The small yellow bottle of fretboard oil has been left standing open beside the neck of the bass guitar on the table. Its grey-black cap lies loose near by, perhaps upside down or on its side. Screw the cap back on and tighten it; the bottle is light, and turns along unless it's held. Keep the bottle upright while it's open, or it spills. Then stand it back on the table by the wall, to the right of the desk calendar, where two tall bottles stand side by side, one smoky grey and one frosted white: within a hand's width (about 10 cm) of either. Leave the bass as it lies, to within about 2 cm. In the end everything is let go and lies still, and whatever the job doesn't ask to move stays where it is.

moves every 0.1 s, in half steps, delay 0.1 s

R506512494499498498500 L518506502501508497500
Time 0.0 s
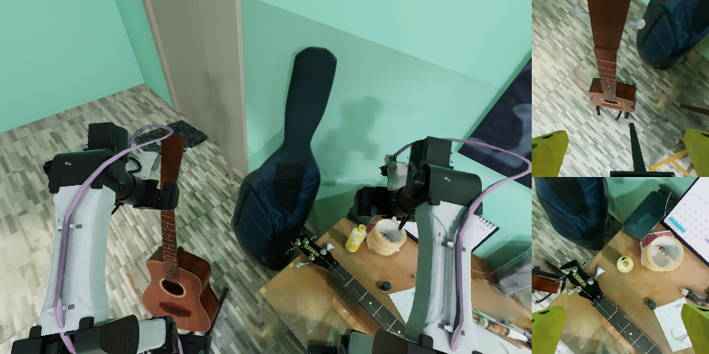C548 R579626343503588548600501492095 L438625348501589546600502494094

R514522485497494497500 L534512507500518494500
R530552464496488493485 L577526516502540487500
R546568450496480489485 L612530525504558480500
R556588434497474486479 L646540532504574473500
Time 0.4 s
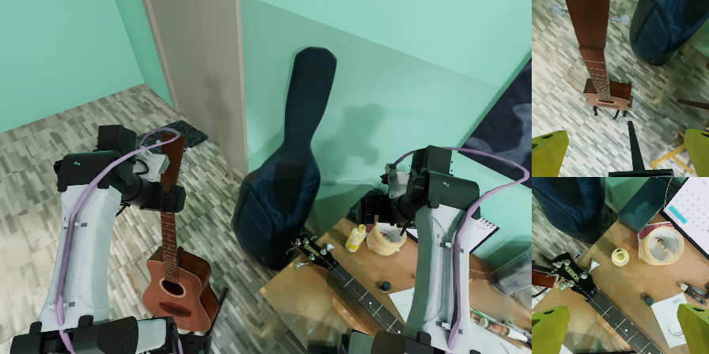C548 R582634339504590542600500492084 L444629349508590544599500484094

R562596434499468484486 L665542538505584466500
R563604438501464485479 L676546543504586463500
R565606442501462485486 L679548542503586459500
R558610454502456493483 L681542541502584457500
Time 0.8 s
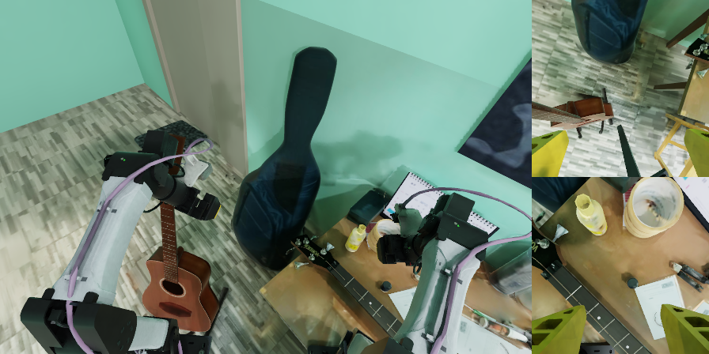C548 R593653324504593535600496499058 L468638353535588532583486447094

R550616468501450497490 L683540539503582454500
R530610494502442506494 L682538537505578452500
R509604514501436510500 L684530536508574449500
R498572524507444508500 L684518538512572443500
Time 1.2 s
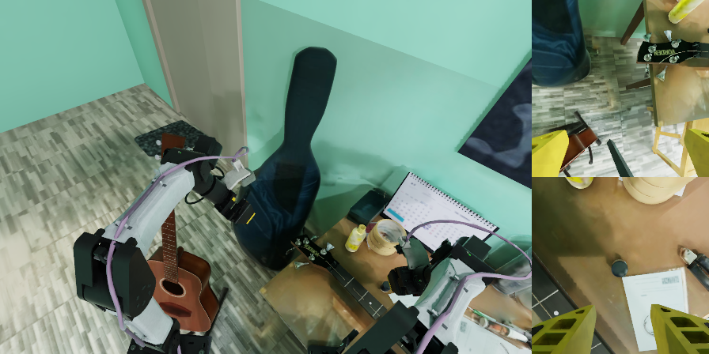C548 R601674316495595530599500516044 L495650358558581508553469421094

R493546523509456507500 L684512538515570440500
R494518519510472505500 L684514536516566435500
R492504513510482505500 L681516533518564435500
R488498508508490506500 L679520527520564430500
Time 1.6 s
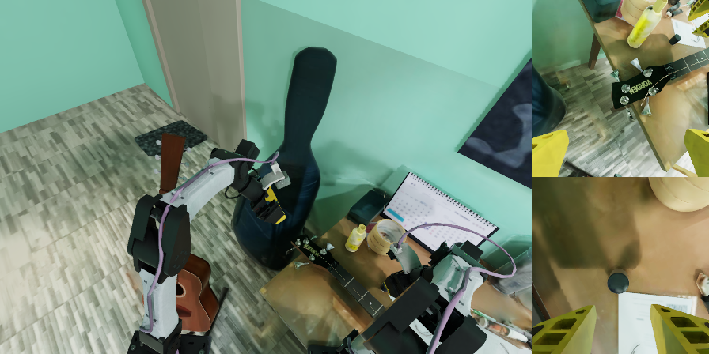C548 R601682319488595529594501535044 L522659365574566487516464408094

R487496505506494506500 L677520523521562427500
R486496503504496507500 L670528509523562424488
R486498503503498508500 L664534496525562424488
R487498500503498508500 L640532481521556427481
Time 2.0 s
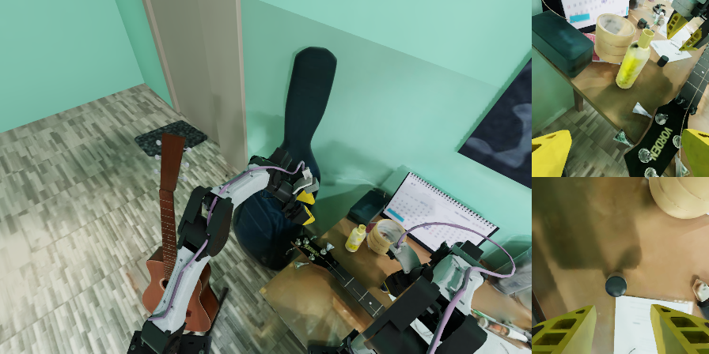C548 R601682320487594531593500538044 L550669369584545468479473406087

R489498498500500506500 L617530472519550432487
R490500497 L577514471515538444489
R492500496 L552498480512530454495
R497500497 L525484487507520466500
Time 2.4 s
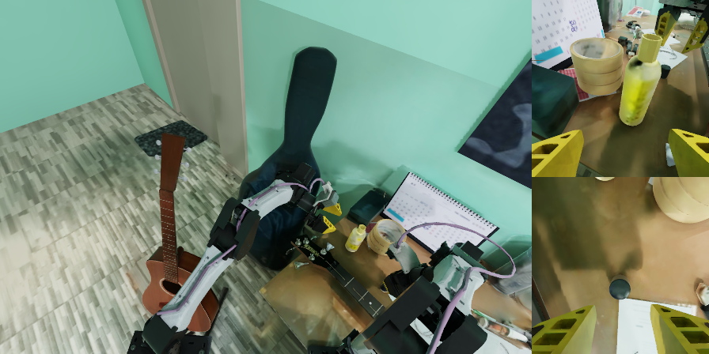C548 R600682320485594532592502538044 L569679365584527453453490412068

L509476497504514475500
L498482494499510484500
L496488495498508488500
L496498493493506492500
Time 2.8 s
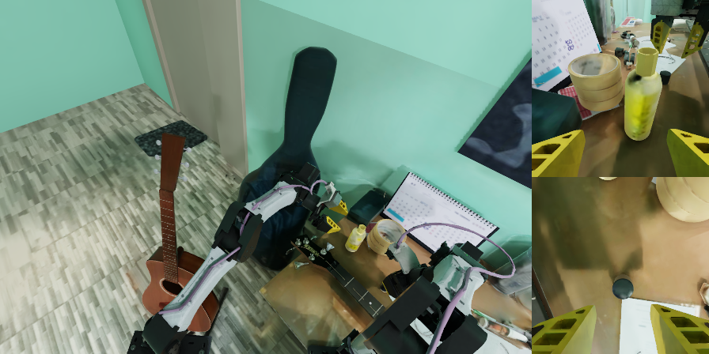C548 R600682320484594531592503538044 L572677365584522450449500414067

L494500494494506494500
L494502496492504496500
L495504498495502498500
L496502499
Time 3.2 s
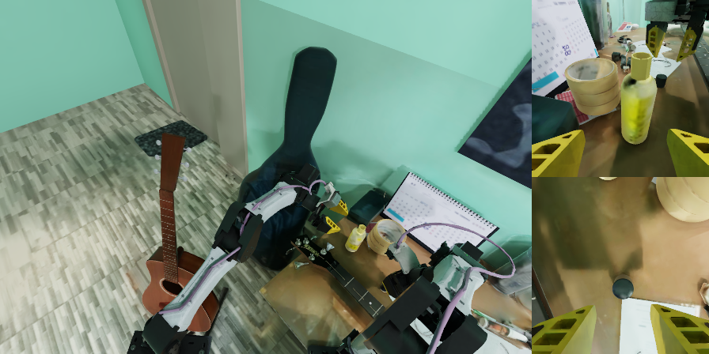C548 R600682320484594531592503538044 L572676364583518447447499415067

L496500501
L499498503
L499492504
L501490502
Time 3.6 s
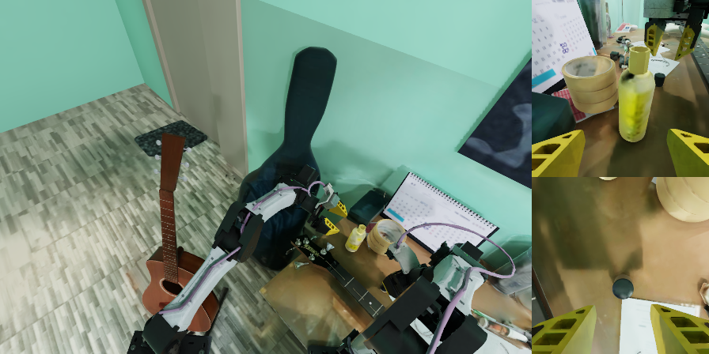C548 R600682320484594531592503538044 L571678364583517447446499416067

L500492500
L500490500
L501486502
L501484502
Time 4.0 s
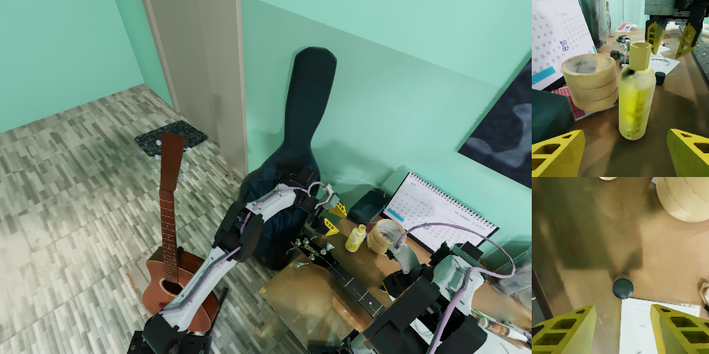C548 R600682320484594531592503538044 L571679364583517447447497415067

L503484501
L501484502
L503484501
L503484501
L501486502
L501490502
L503494501
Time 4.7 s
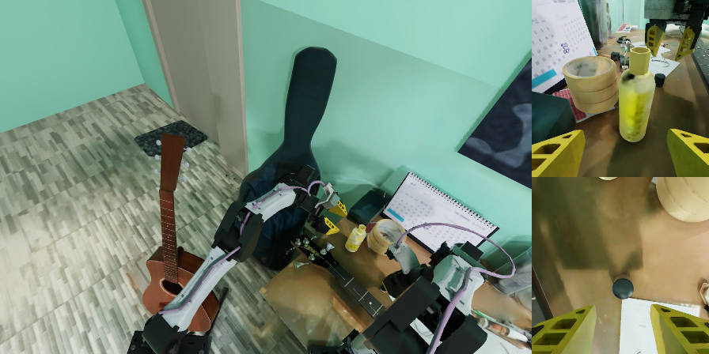C548 R600682320484594531592503538044 L571677364583517447447498415067

hold
hold
L500504500
L500506500
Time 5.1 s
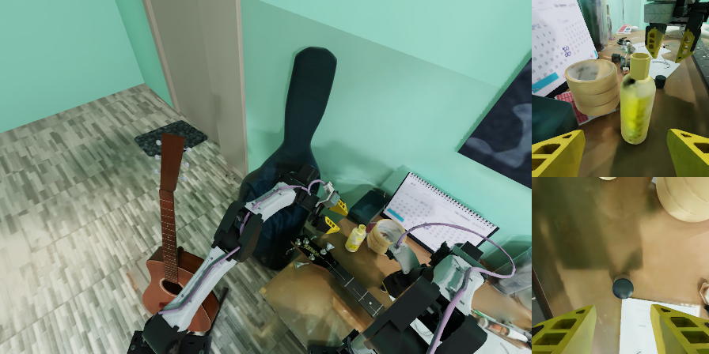C548 R600682320484594531592503538044 L571676365583517447447500415067

L500506500
R501518502 L510508486490500501500
R499536503500504500500 L521510474483498500500
R497552503 L534512459477500495495
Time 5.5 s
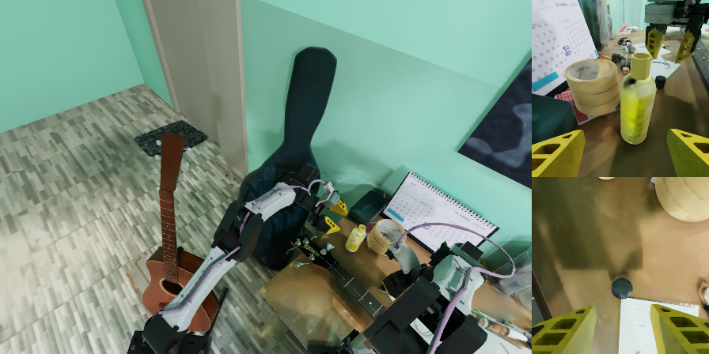C548 R600682320485594531592502538044 L571677364584517448448496415067

R494558502 L543502458483502487495
R498546505 L546488463492506482495
R499538511 L540484467497508478495
R498534513 L529486475498508477500
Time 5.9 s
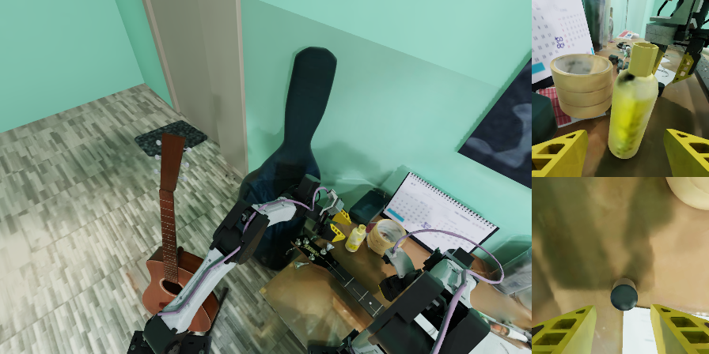C548 R600690319484594531593504536044 L576680359584510447449487415061

R496534512 L521502476499508479500
R494532508 L514522478497508486500
R496526506 L507546478496508493500
R495518504 L507562478494508496500
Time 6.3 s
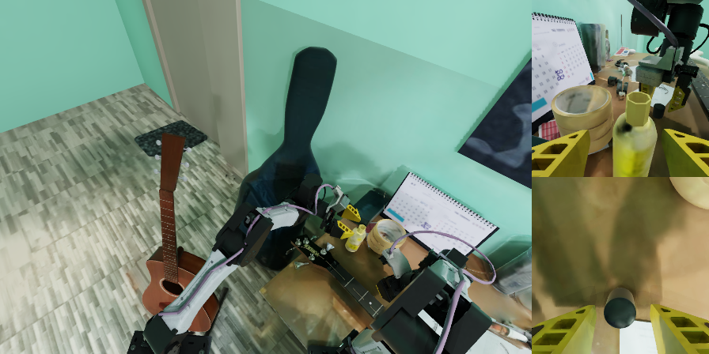C548 R600694321485594531593503536044 L580672357584501445446495416058

R494512502 L511562477497508492500
R492510501 L515556476501508489500
R489510499 L515548476502506489500
R490508497 L508540480502504493500
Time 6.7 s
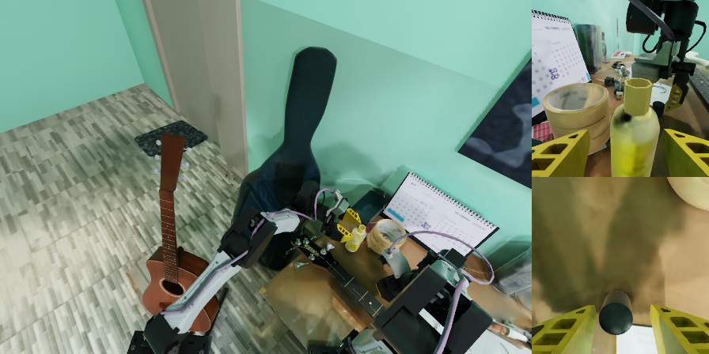C548 R600695321486594532593502536044 L581676356582498443443497418058

R495504498 L505536484
L502536489
L503538490
R500500500500500500495 L503540490496500501495
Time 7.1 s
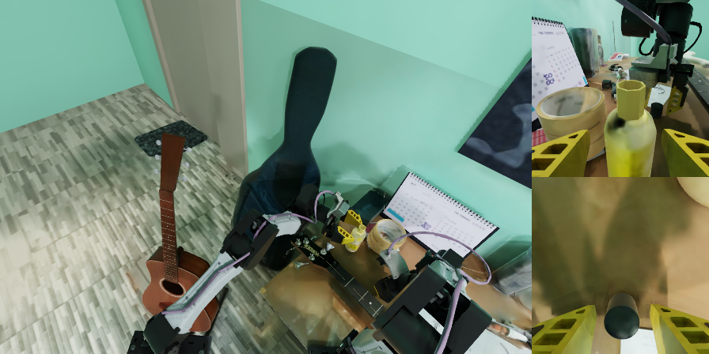C548 R599695321485594531593503536044 L581675355581496441441500419058

R500500500500500500495 L503542490496500501495
R500500500500500500490 L504540492496500501490
R500500500500500500490 L504532494497500503490
R500500500500500500490 L503514497498500501490
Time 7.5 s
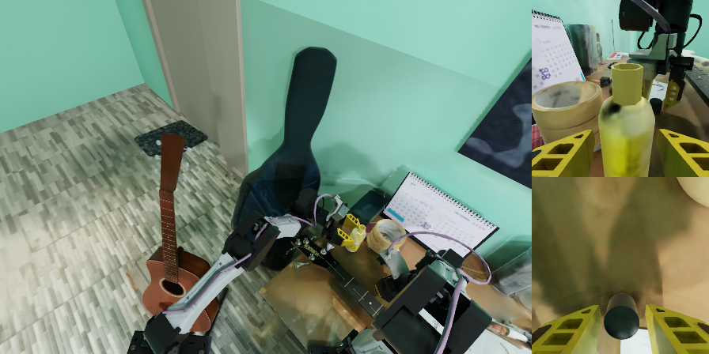C548 R599695321485594531593503536034 L581680354580496441441499419048

R500500500500500500490 L503498501502498499490
R499500498500500500490 L501496502502498499490
R500500500500500500490 L501498502500498500490
R500500500500500500490 L501498502500498500495
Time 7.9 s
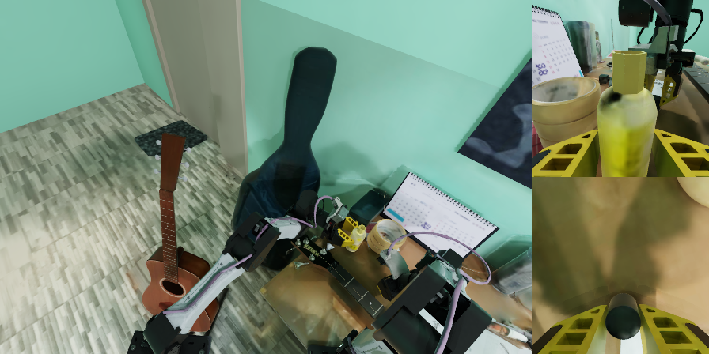C548 R599695321485594531593503536024 L582681353580496441441499420040

R500500500500500500495 L501498502498498501495
R500500500500500500495 L501498502498498501495
R500500500500500500495 L501498502498498501505
R500500500500500500505
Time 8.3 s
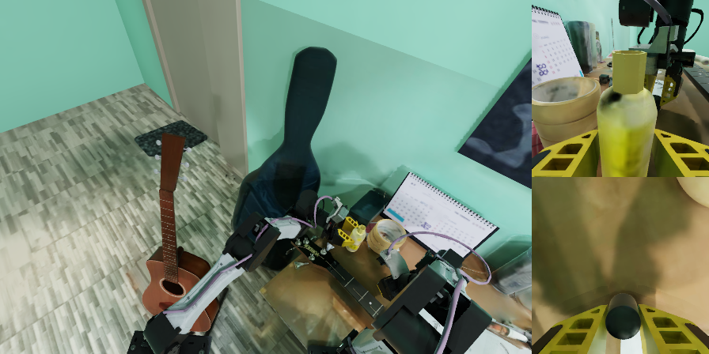C548 R599695321485594532593503536024 L582681353581496441441499419040

hold
hold
R499486498
R501470496
R503426490505492490500
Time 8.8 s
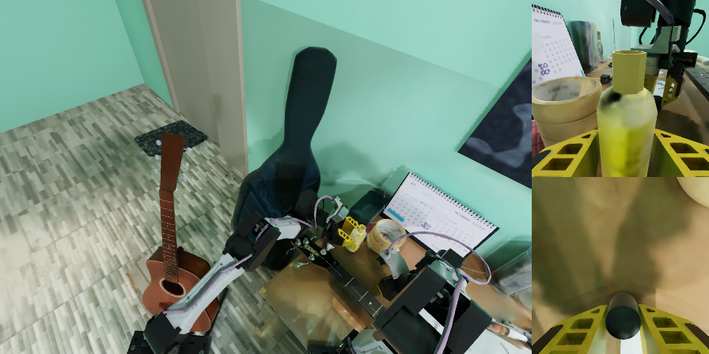C548 R599695321485594531593503536024 L582681354581496442441498419040

R508384487512486481500
R508340504519468470500
R499326515517454469500
R469346551505428484500
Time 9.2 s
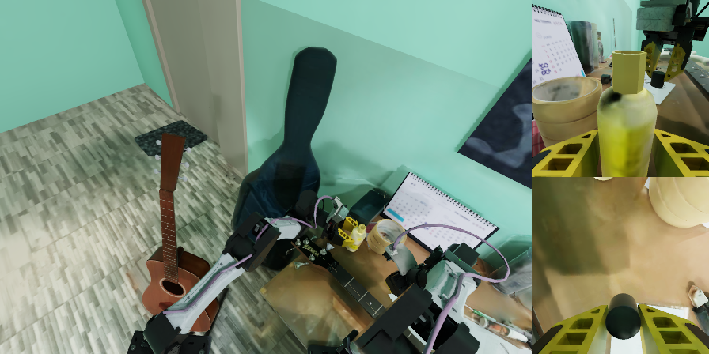C548 R601679321493593537590490542024 L582681354581495442442498419040

R445372578494410496500
R426410604483400506500
R421438610477398512500
R427470595474412515500
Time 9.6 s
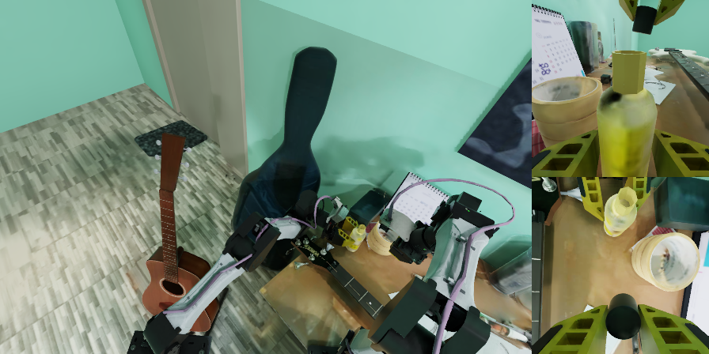C548 R595659339483593532562485577024 L582681354581495442442498419040

R438492577472424518500
R452502540475446515500
R463500517481462513500
R475490494490478508500
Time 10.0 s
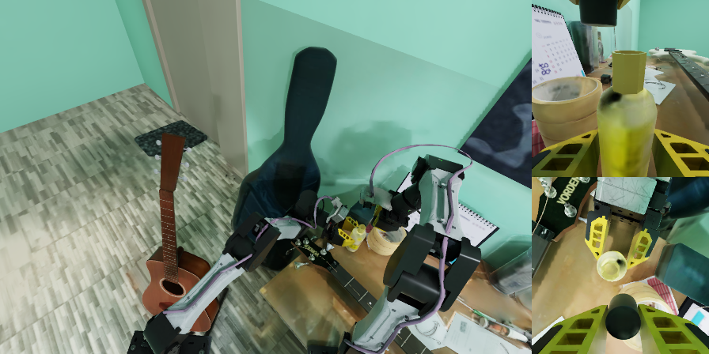C548 R587660354468594511530499596024 L582681354581495442442498419040

R483482489496488506500
R490482489497494503500
R493484492499496503500
R494484494
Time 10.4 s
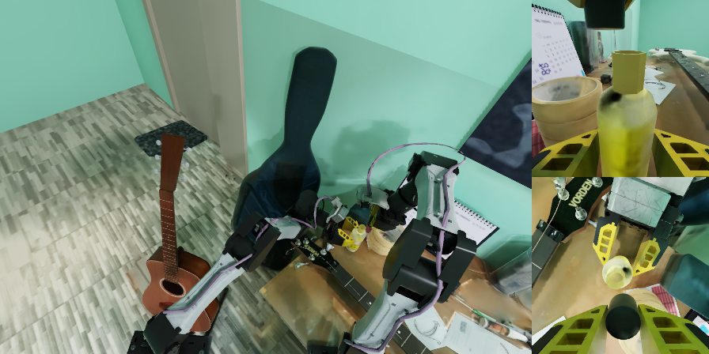C548 R585660354466594506524502597024 L582681354581495442442498419040

R494486494
R494486496
R495490498
R495494498
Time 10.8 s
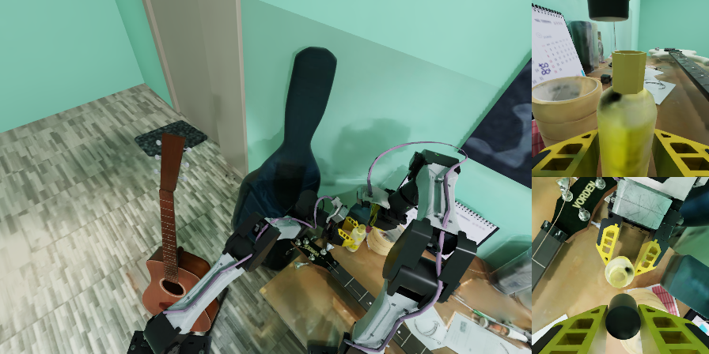C548 R585658354466594505523503597024 L582681354581496442442498419040

R496498499
hold
hold
hold
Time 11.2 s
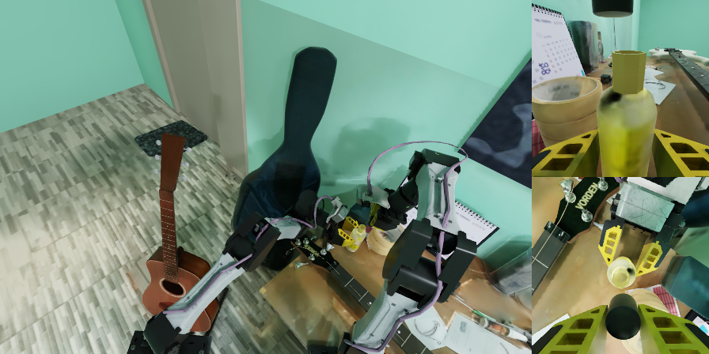C548 R585658353465594505523503597024 L582681354581496442442498419040

hold
R494502502501496502500
R488504502
R484506503500492500500
R482508502500492500500
R482508502500490500500
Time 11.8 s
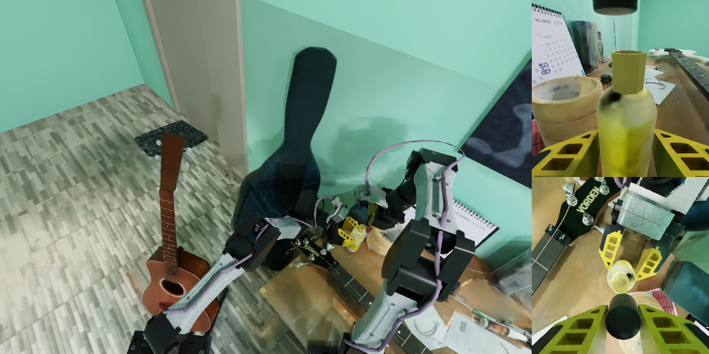C548 R583658354465593504520503598024 L582681354581496442442498419040

R484510501500492500500
R483512500500492500500
R489512498498494501500
R495516498500490500500
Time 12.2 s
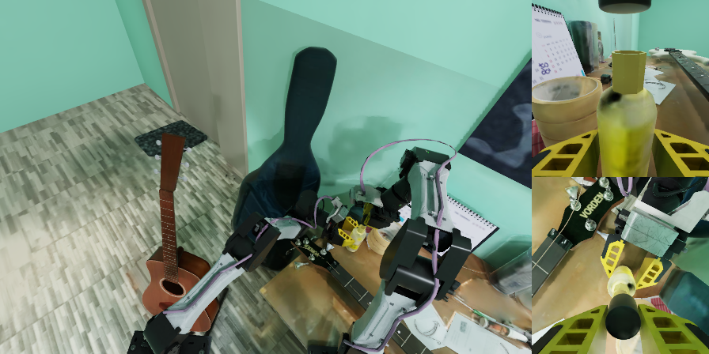C548 R580658354464593502515503599024 L582681354581496442442498419040

R502520499500484500500
R502522499500484500500
R502528499500488500500
R504532499497494499500
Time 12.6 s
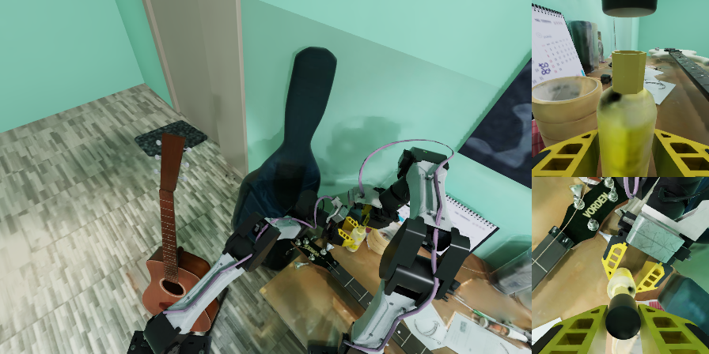C548 R579659354464593502509502600024 L582681354581496442442498419040

R504536499
R504534501
R505534502
R505534502
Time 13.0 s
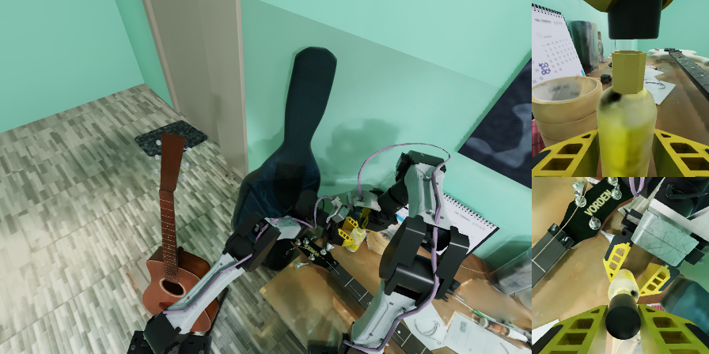C548 R579662353464593500508503600024 L582681354581496442442498419040

R505534502
R502536499
R501534502
R501526502
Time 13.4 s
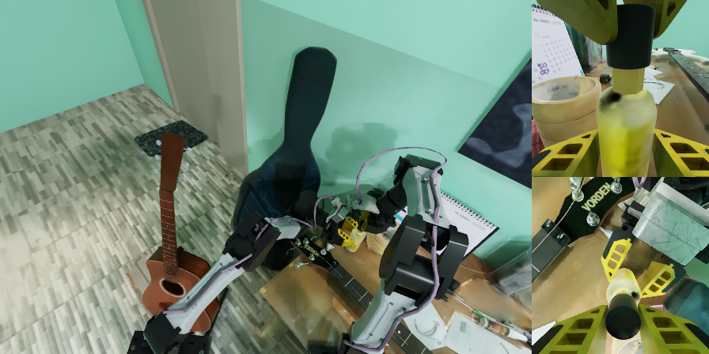C548 R579665353464593500508503600024 L582681354581496441441498419040

R501520502
R501514502
R501512502
R501512502
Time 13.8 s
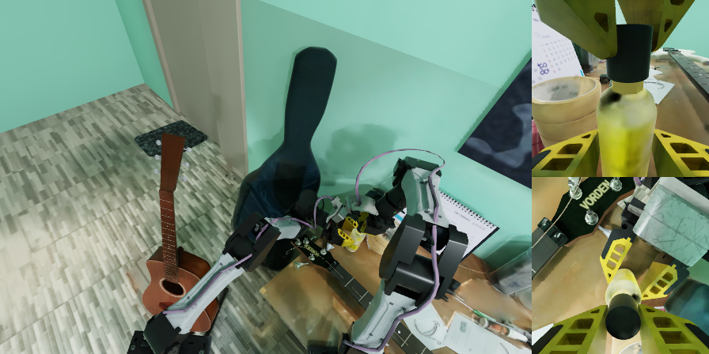C548 R579667353464593500508503600024 L582681354581496441441498419040

R501510502
R501506502
hold
hold
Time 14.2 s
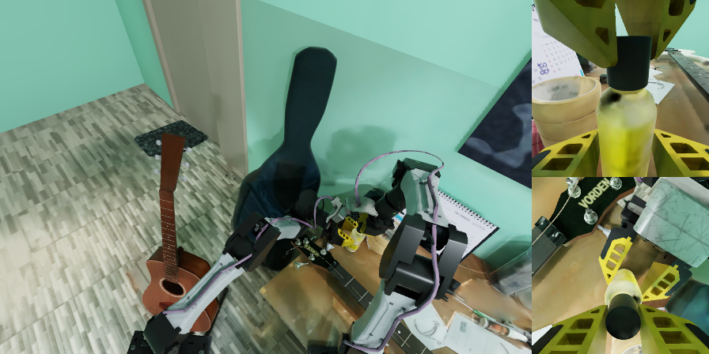C548 R579668353464593500508503600024 L582681354581496441441498419040

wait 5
R501508502
R503514501
R501514502500516500500
R501512502500534500500
R501512502498566501500
R501512504497592503500
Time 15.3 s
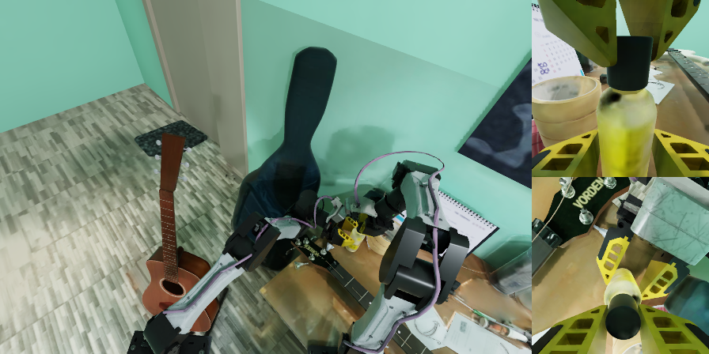C548 R579668354466594505515501599024 L582681354581496441441498419040

R503512503496610506500
R504512505494618508500
R504510505494624508500
R504508505494626508500
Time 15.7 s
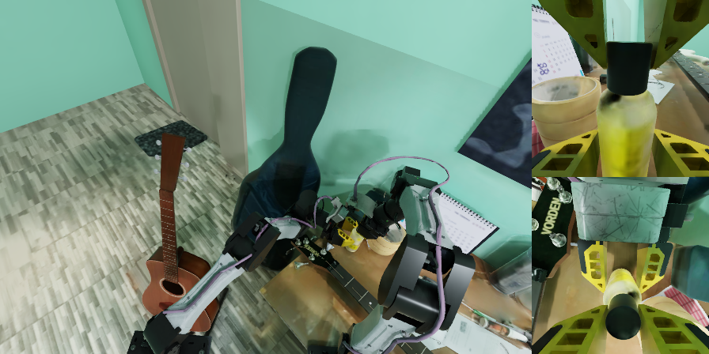C548 R580669354473594522559499581024 L582681354581496441441498419040

R505506502494628506500
R505504502496628506500
R505504502496630508500
R506504500496630508500
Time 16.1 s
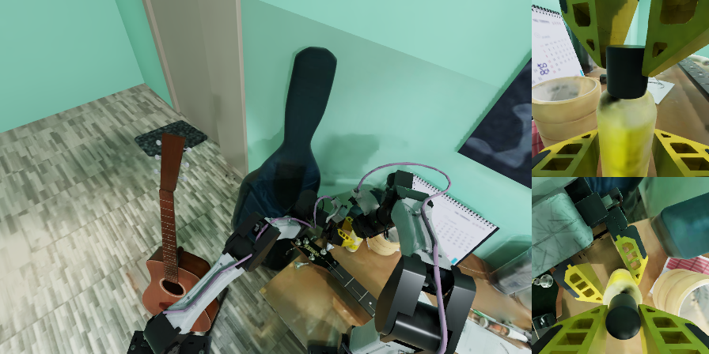C548 R581669355489594533594499535024 L582681354581496441441498419040

R506504498497630510500
R505506496498630507500
R506504494500632506500
R507504491502632506500
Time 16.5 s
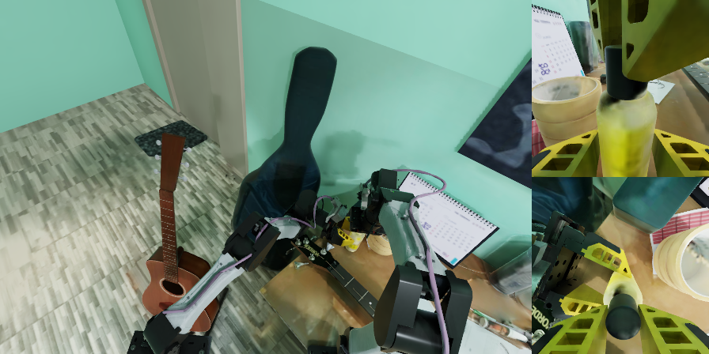C548 R582669355509594533598499478024 L581681354581496441441499419040

R509504490502634506500
R500500500500500500500 L504500501
R500500500500500500500 L508500504
R498500501500488500500 L508500504
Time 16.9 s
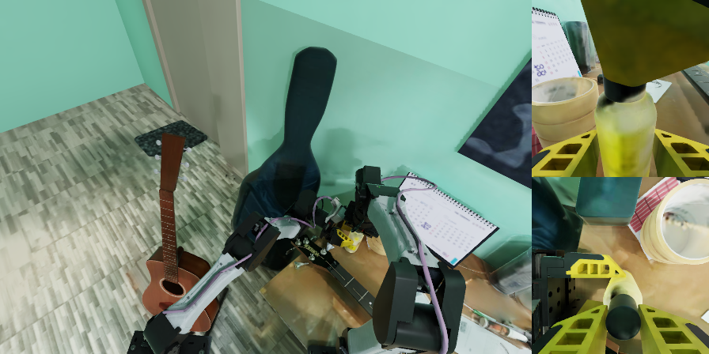C548 R582669355521594528584497446024 L581681353580496440440499420041

R497500497
R495500498
R495500498
R495500498498516501500
R497500497498532501500
R497500497499530503500
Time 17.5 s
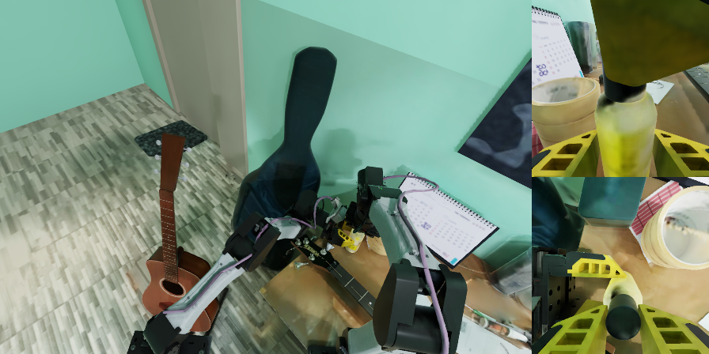C548 R582669355522593529585497447024 L581681353581496441441499419040

R497500497499526504500
R497500497499520504500
R497500499499516504500
R497500499500514506500 L501502504
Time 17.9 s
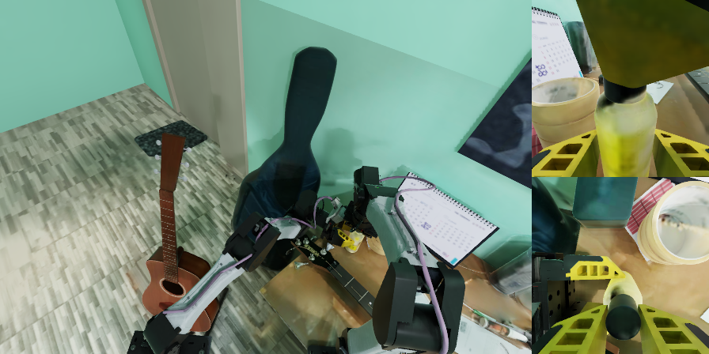C548 R582669355525593528581496442024 L581681353580496441440500420040

R497500499500514506500
R497500499500512506500
R497500499499510504500
R498500501501506504500
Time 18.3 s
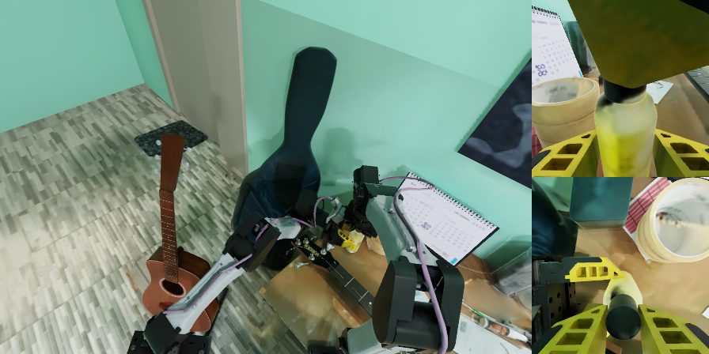C548 R582669355525593526579496439024 L581681353580496441440499420040

hold
hold
hold
hold
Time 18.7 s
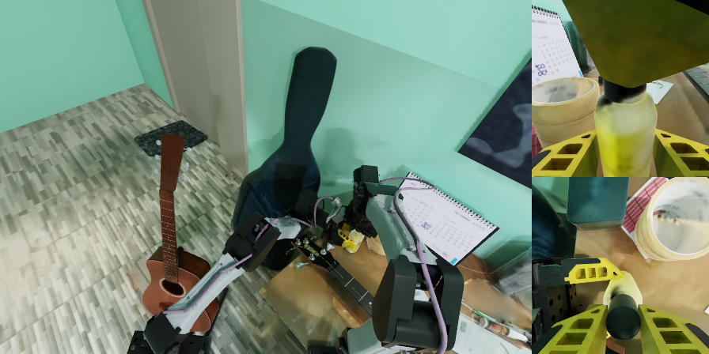C548 R582669355526593526577497436024 L582681353580496441440499420040

L501500504500498500517
L501500502500500500517
L498500501502500499511
R497500499498494501500 L493498492508506497500
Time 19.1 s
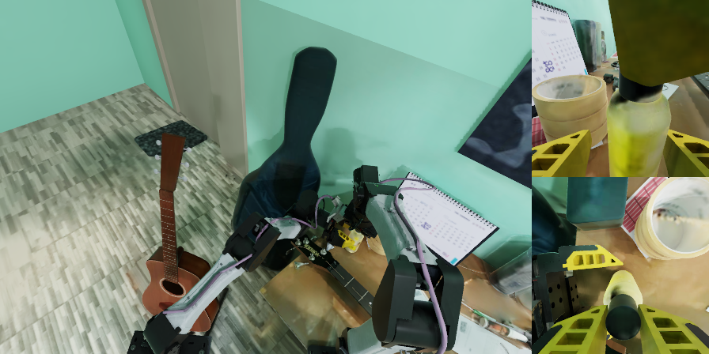C548 R582669355525593526576497435024 L583681354582495444443495418056

R499486498498494501500 L490494495508506497500
R501472496 L487490498506506500500
R519446475 L475476507505504502500
R539422448 L465464516506502506500
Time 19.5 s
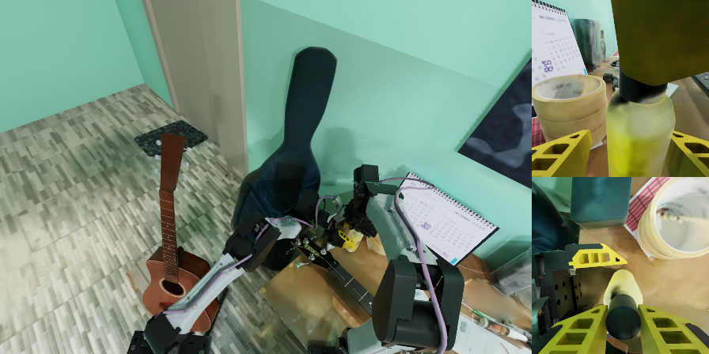C548 R581668355523594526577499436024 L583681354582496443443496418056

R566410409 L458458525506500506500
R590404376499498492500 L446456540508500506500
R618418364494498487500 L440470548510498503500
R631434377494494487500 L436486547508498504500
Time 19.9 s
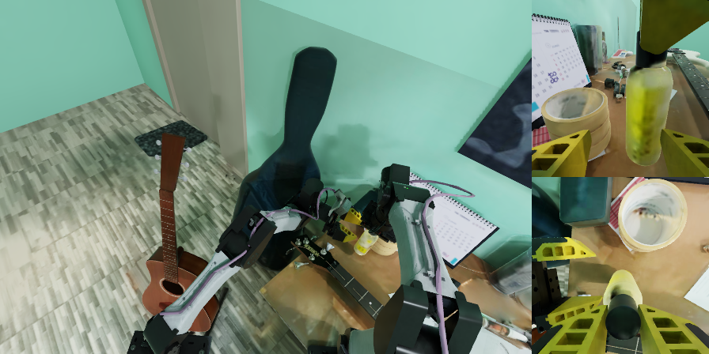C548 R590658344518594527575505434024 L581672357584500445445497416056

R650456414495490487500 L450498526505504502500
R661464440497486486500 L463500504503510501500
R670474460499482485500 L474496492503512497500
R674482470499480485500 L480484490504512492500
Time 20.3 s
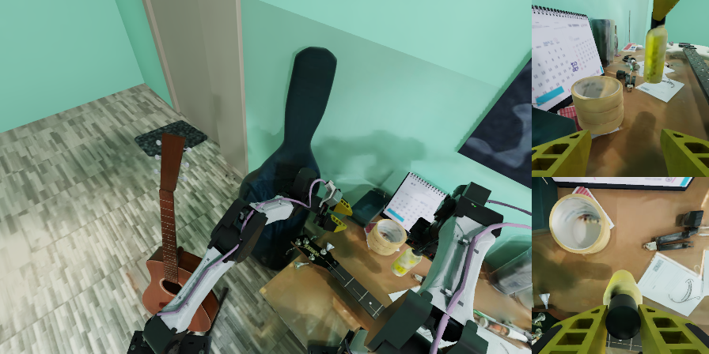C548 R612653328517595525571506430024 L575673364586505450450495413056

R676484471499482484500 L483478489505514490500
R676480469499482484500 L483478489505514490500
R677480467499484484500 L483478489505514490500
R675484461499486484500 L483478489505512490500
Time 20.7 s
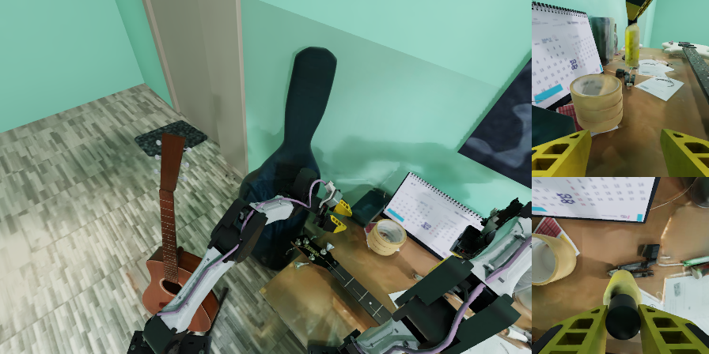C548 R639653324515595526573508432024 L575673364586506450450494413056

R658506456495488487500 L483478489505512490500
R641528454494490487500 L483482489504512492500
R603544456492490490500 L484488491501510496500
R579550460494492489500 L488496496499506498500
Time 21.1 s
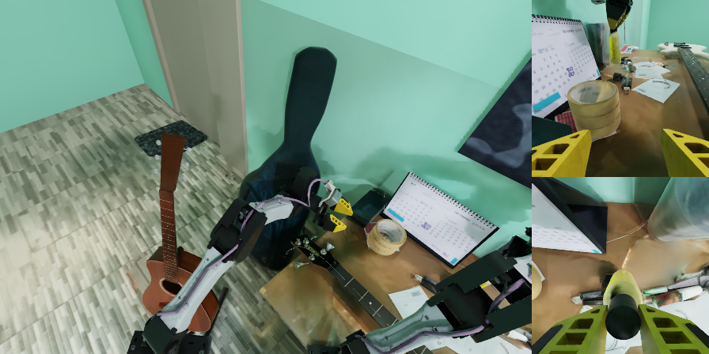C548 R663657319515595528574508433024 L574670363585504447447499415056

R559532469495492487500 L493504498
R554516477496494482500 L497508499
R543506483494496483500 L499510498
R535500486495496485500 L500510500
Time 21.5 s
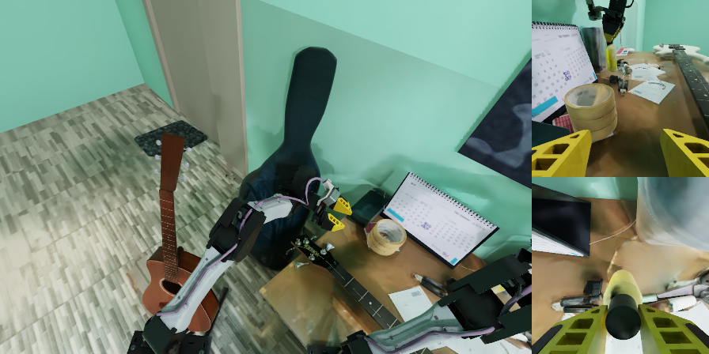C548 R669664316513595529575509435024 L573670362583503445445500417056

R531498485493498486500 L502506499
R528498484494498487500 L502504499
R528496484494500487500 L503504501
R528498484494500487500 L503504501
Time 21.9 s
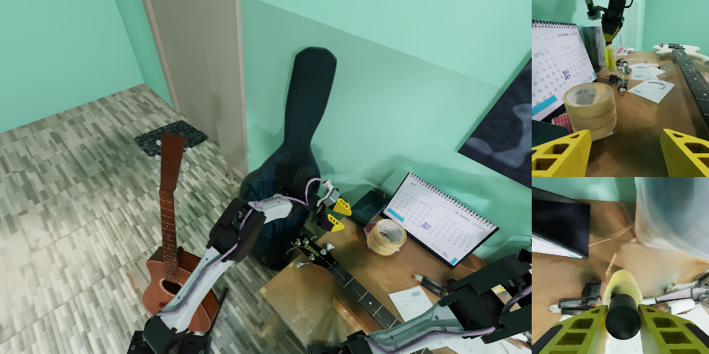C548 R669664316514595529576509436024 L573670362583503445445499417056

R526496485494500487500 L503504501
R520496485494500489500
R513496489496500493500
R506496494
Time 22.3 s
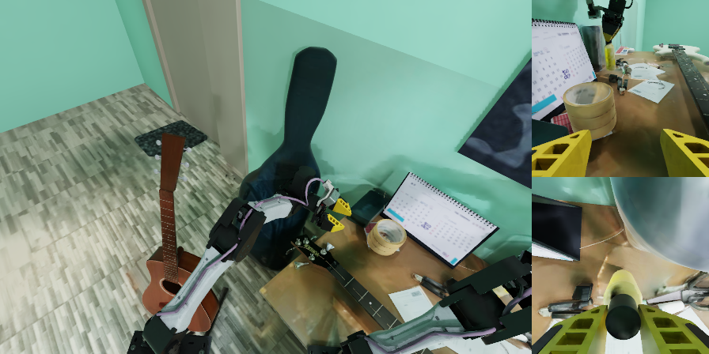C548 R672664315518594528577504436024 L573670362583503445445499417056

hold
hold
hold
hold
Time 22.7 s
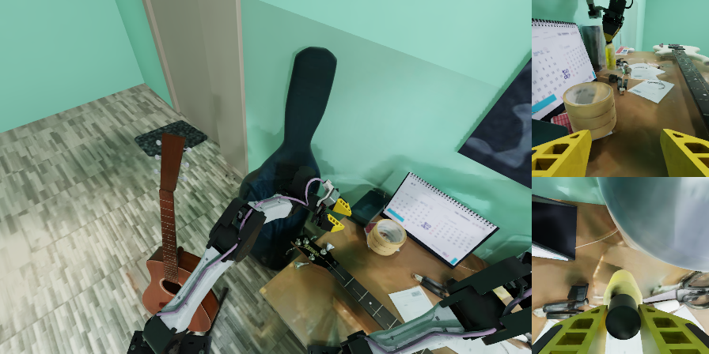C548 R673664314519595527577503436024 L573670362584503445445499416056

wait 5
R498506501
R499512498
R499518498
R499524498
R499528496
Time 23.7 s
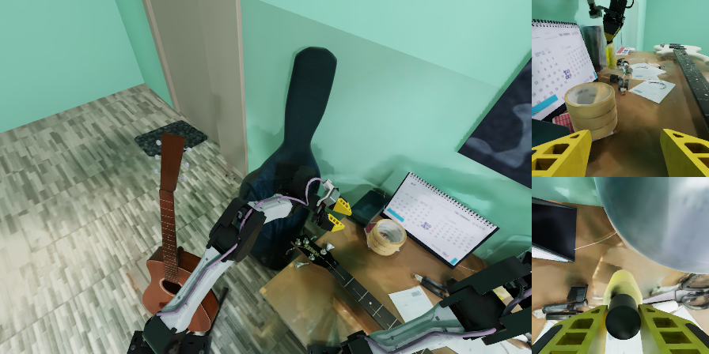C548 R673664314520594527577502436024 L573670362584503445445499416056

R499528496
R499528496
R499528496
R497530497
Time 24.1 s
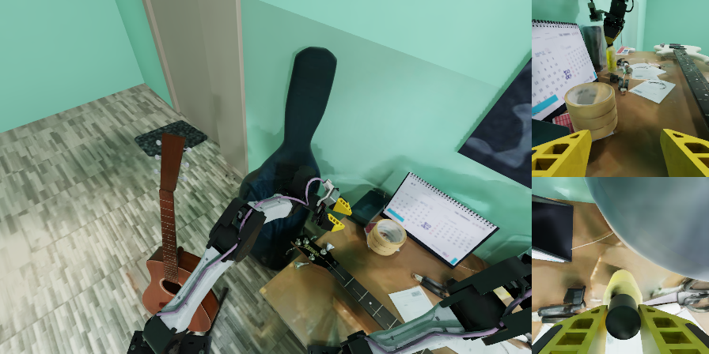C548 R673667314519595527577503436024 L573670362584503445445499416056

R497524499
R499522498
R500500500
hold
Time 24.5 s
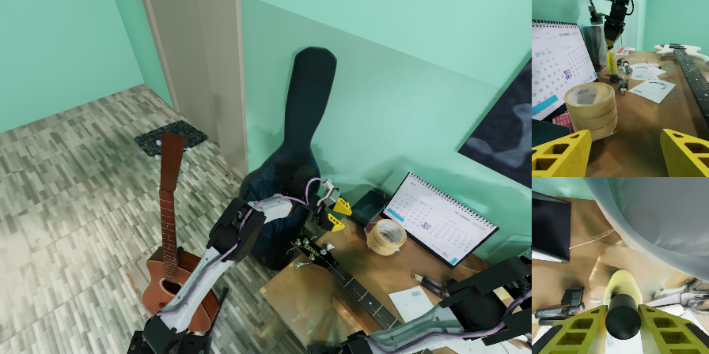C548 R673669314519595527577503436024 L573670362584503445445499416056

hold
hold
hold
R500500500500500500516
R500500500500500500516
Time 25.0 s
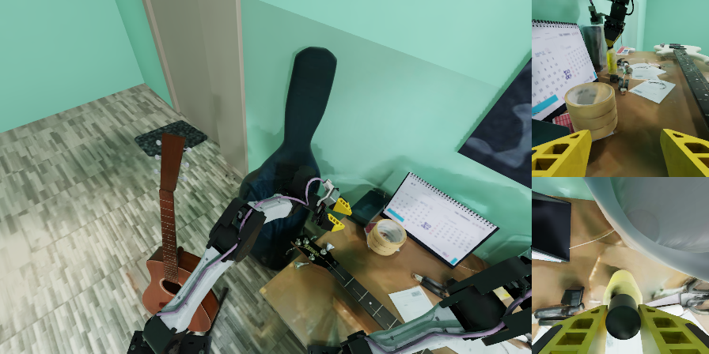C548 R673669314519594527577503436026 L573670362584503445445499416056

R500500500500500500511
hold
R497492497
R494480494
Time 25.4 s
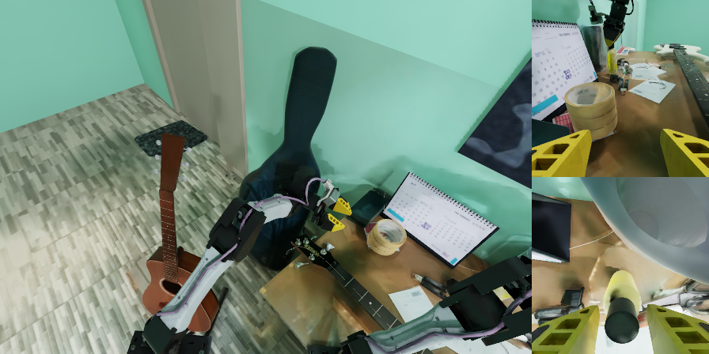C548 R674669314519594527577502436039 L573670362584503445445499416056

R480452477
R466432463
R451424449499500503509
R441414446500500500509
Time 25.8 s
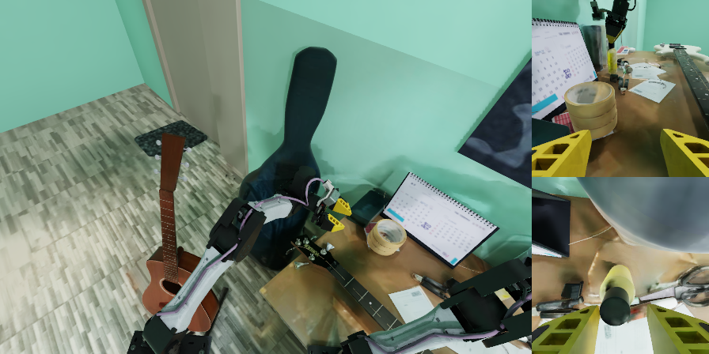C548 R673665310518595526576503435041 L573670362584503445445499416056

R446422459501498497507
R452438472
R464466489
R473486496
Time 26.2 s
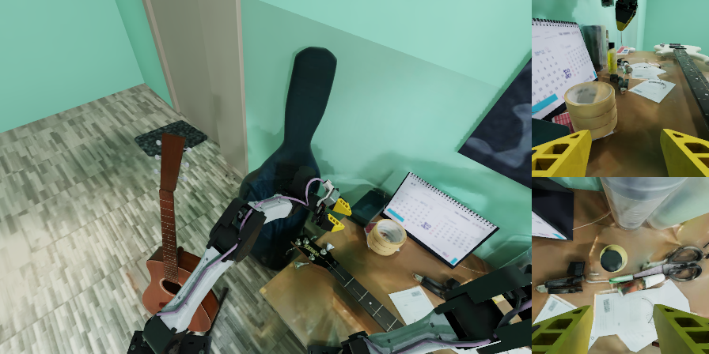C548 R668655303521594526576501435049 L573670362584503445445499416056

R479492501
R481492500
R484490501
R485492501
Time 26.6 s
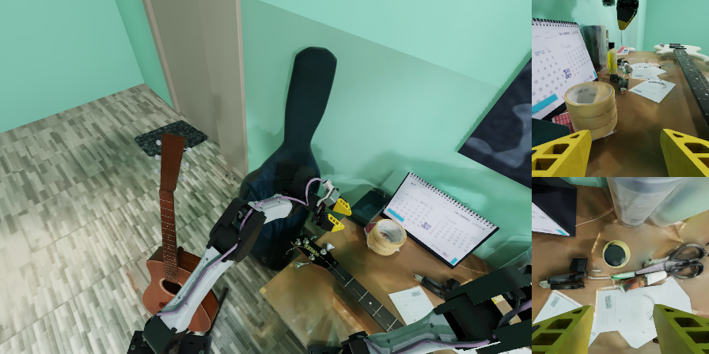C548 R667654303519595526576502435049 L573670362584503445445499416056

R487492500
R492496501
R496502499
R498504501
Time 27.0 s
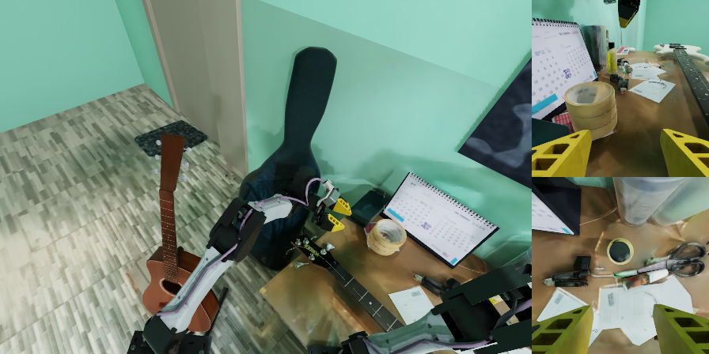C548 R665653303520594526577502436049 L573670362584503445445499416056

R500504500
hold
hold
hold
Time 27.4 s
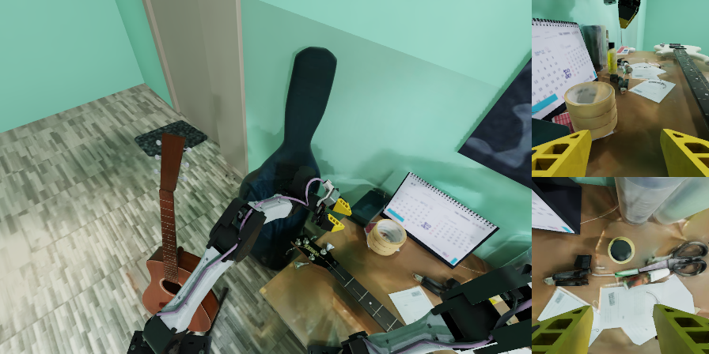C548 R665653303519595526577503436049 L573670362584503445445499416056

hold
hold
hold
hold
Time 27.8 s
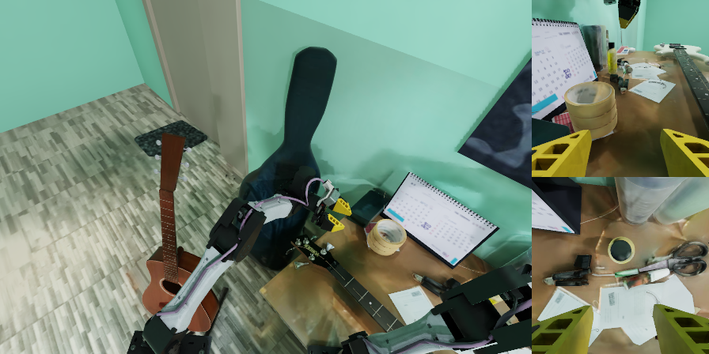C548 R665653303519595526577503436049 L573670362584503445445499416056

hold
hold
hold
hold
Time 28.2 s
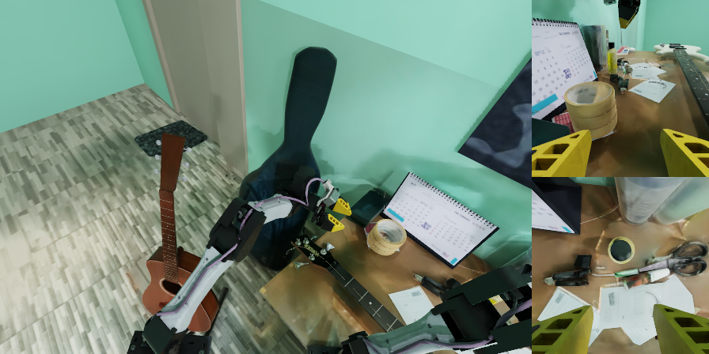C548 R665653303519595526577503436049 L573670362584503445445499416056

hold
hold
hold
hold
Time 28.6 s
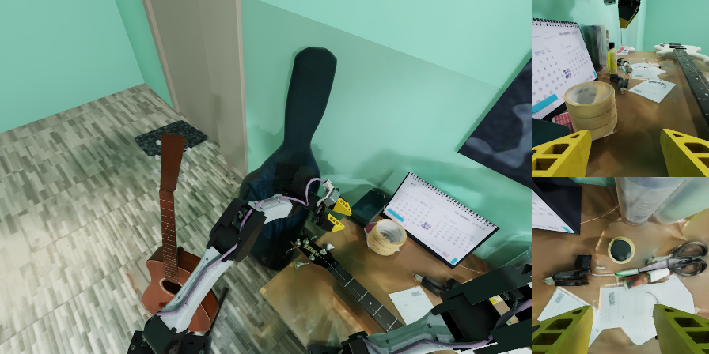C548 R665653303519595526577503436049 L573670362584503445445499416056

done
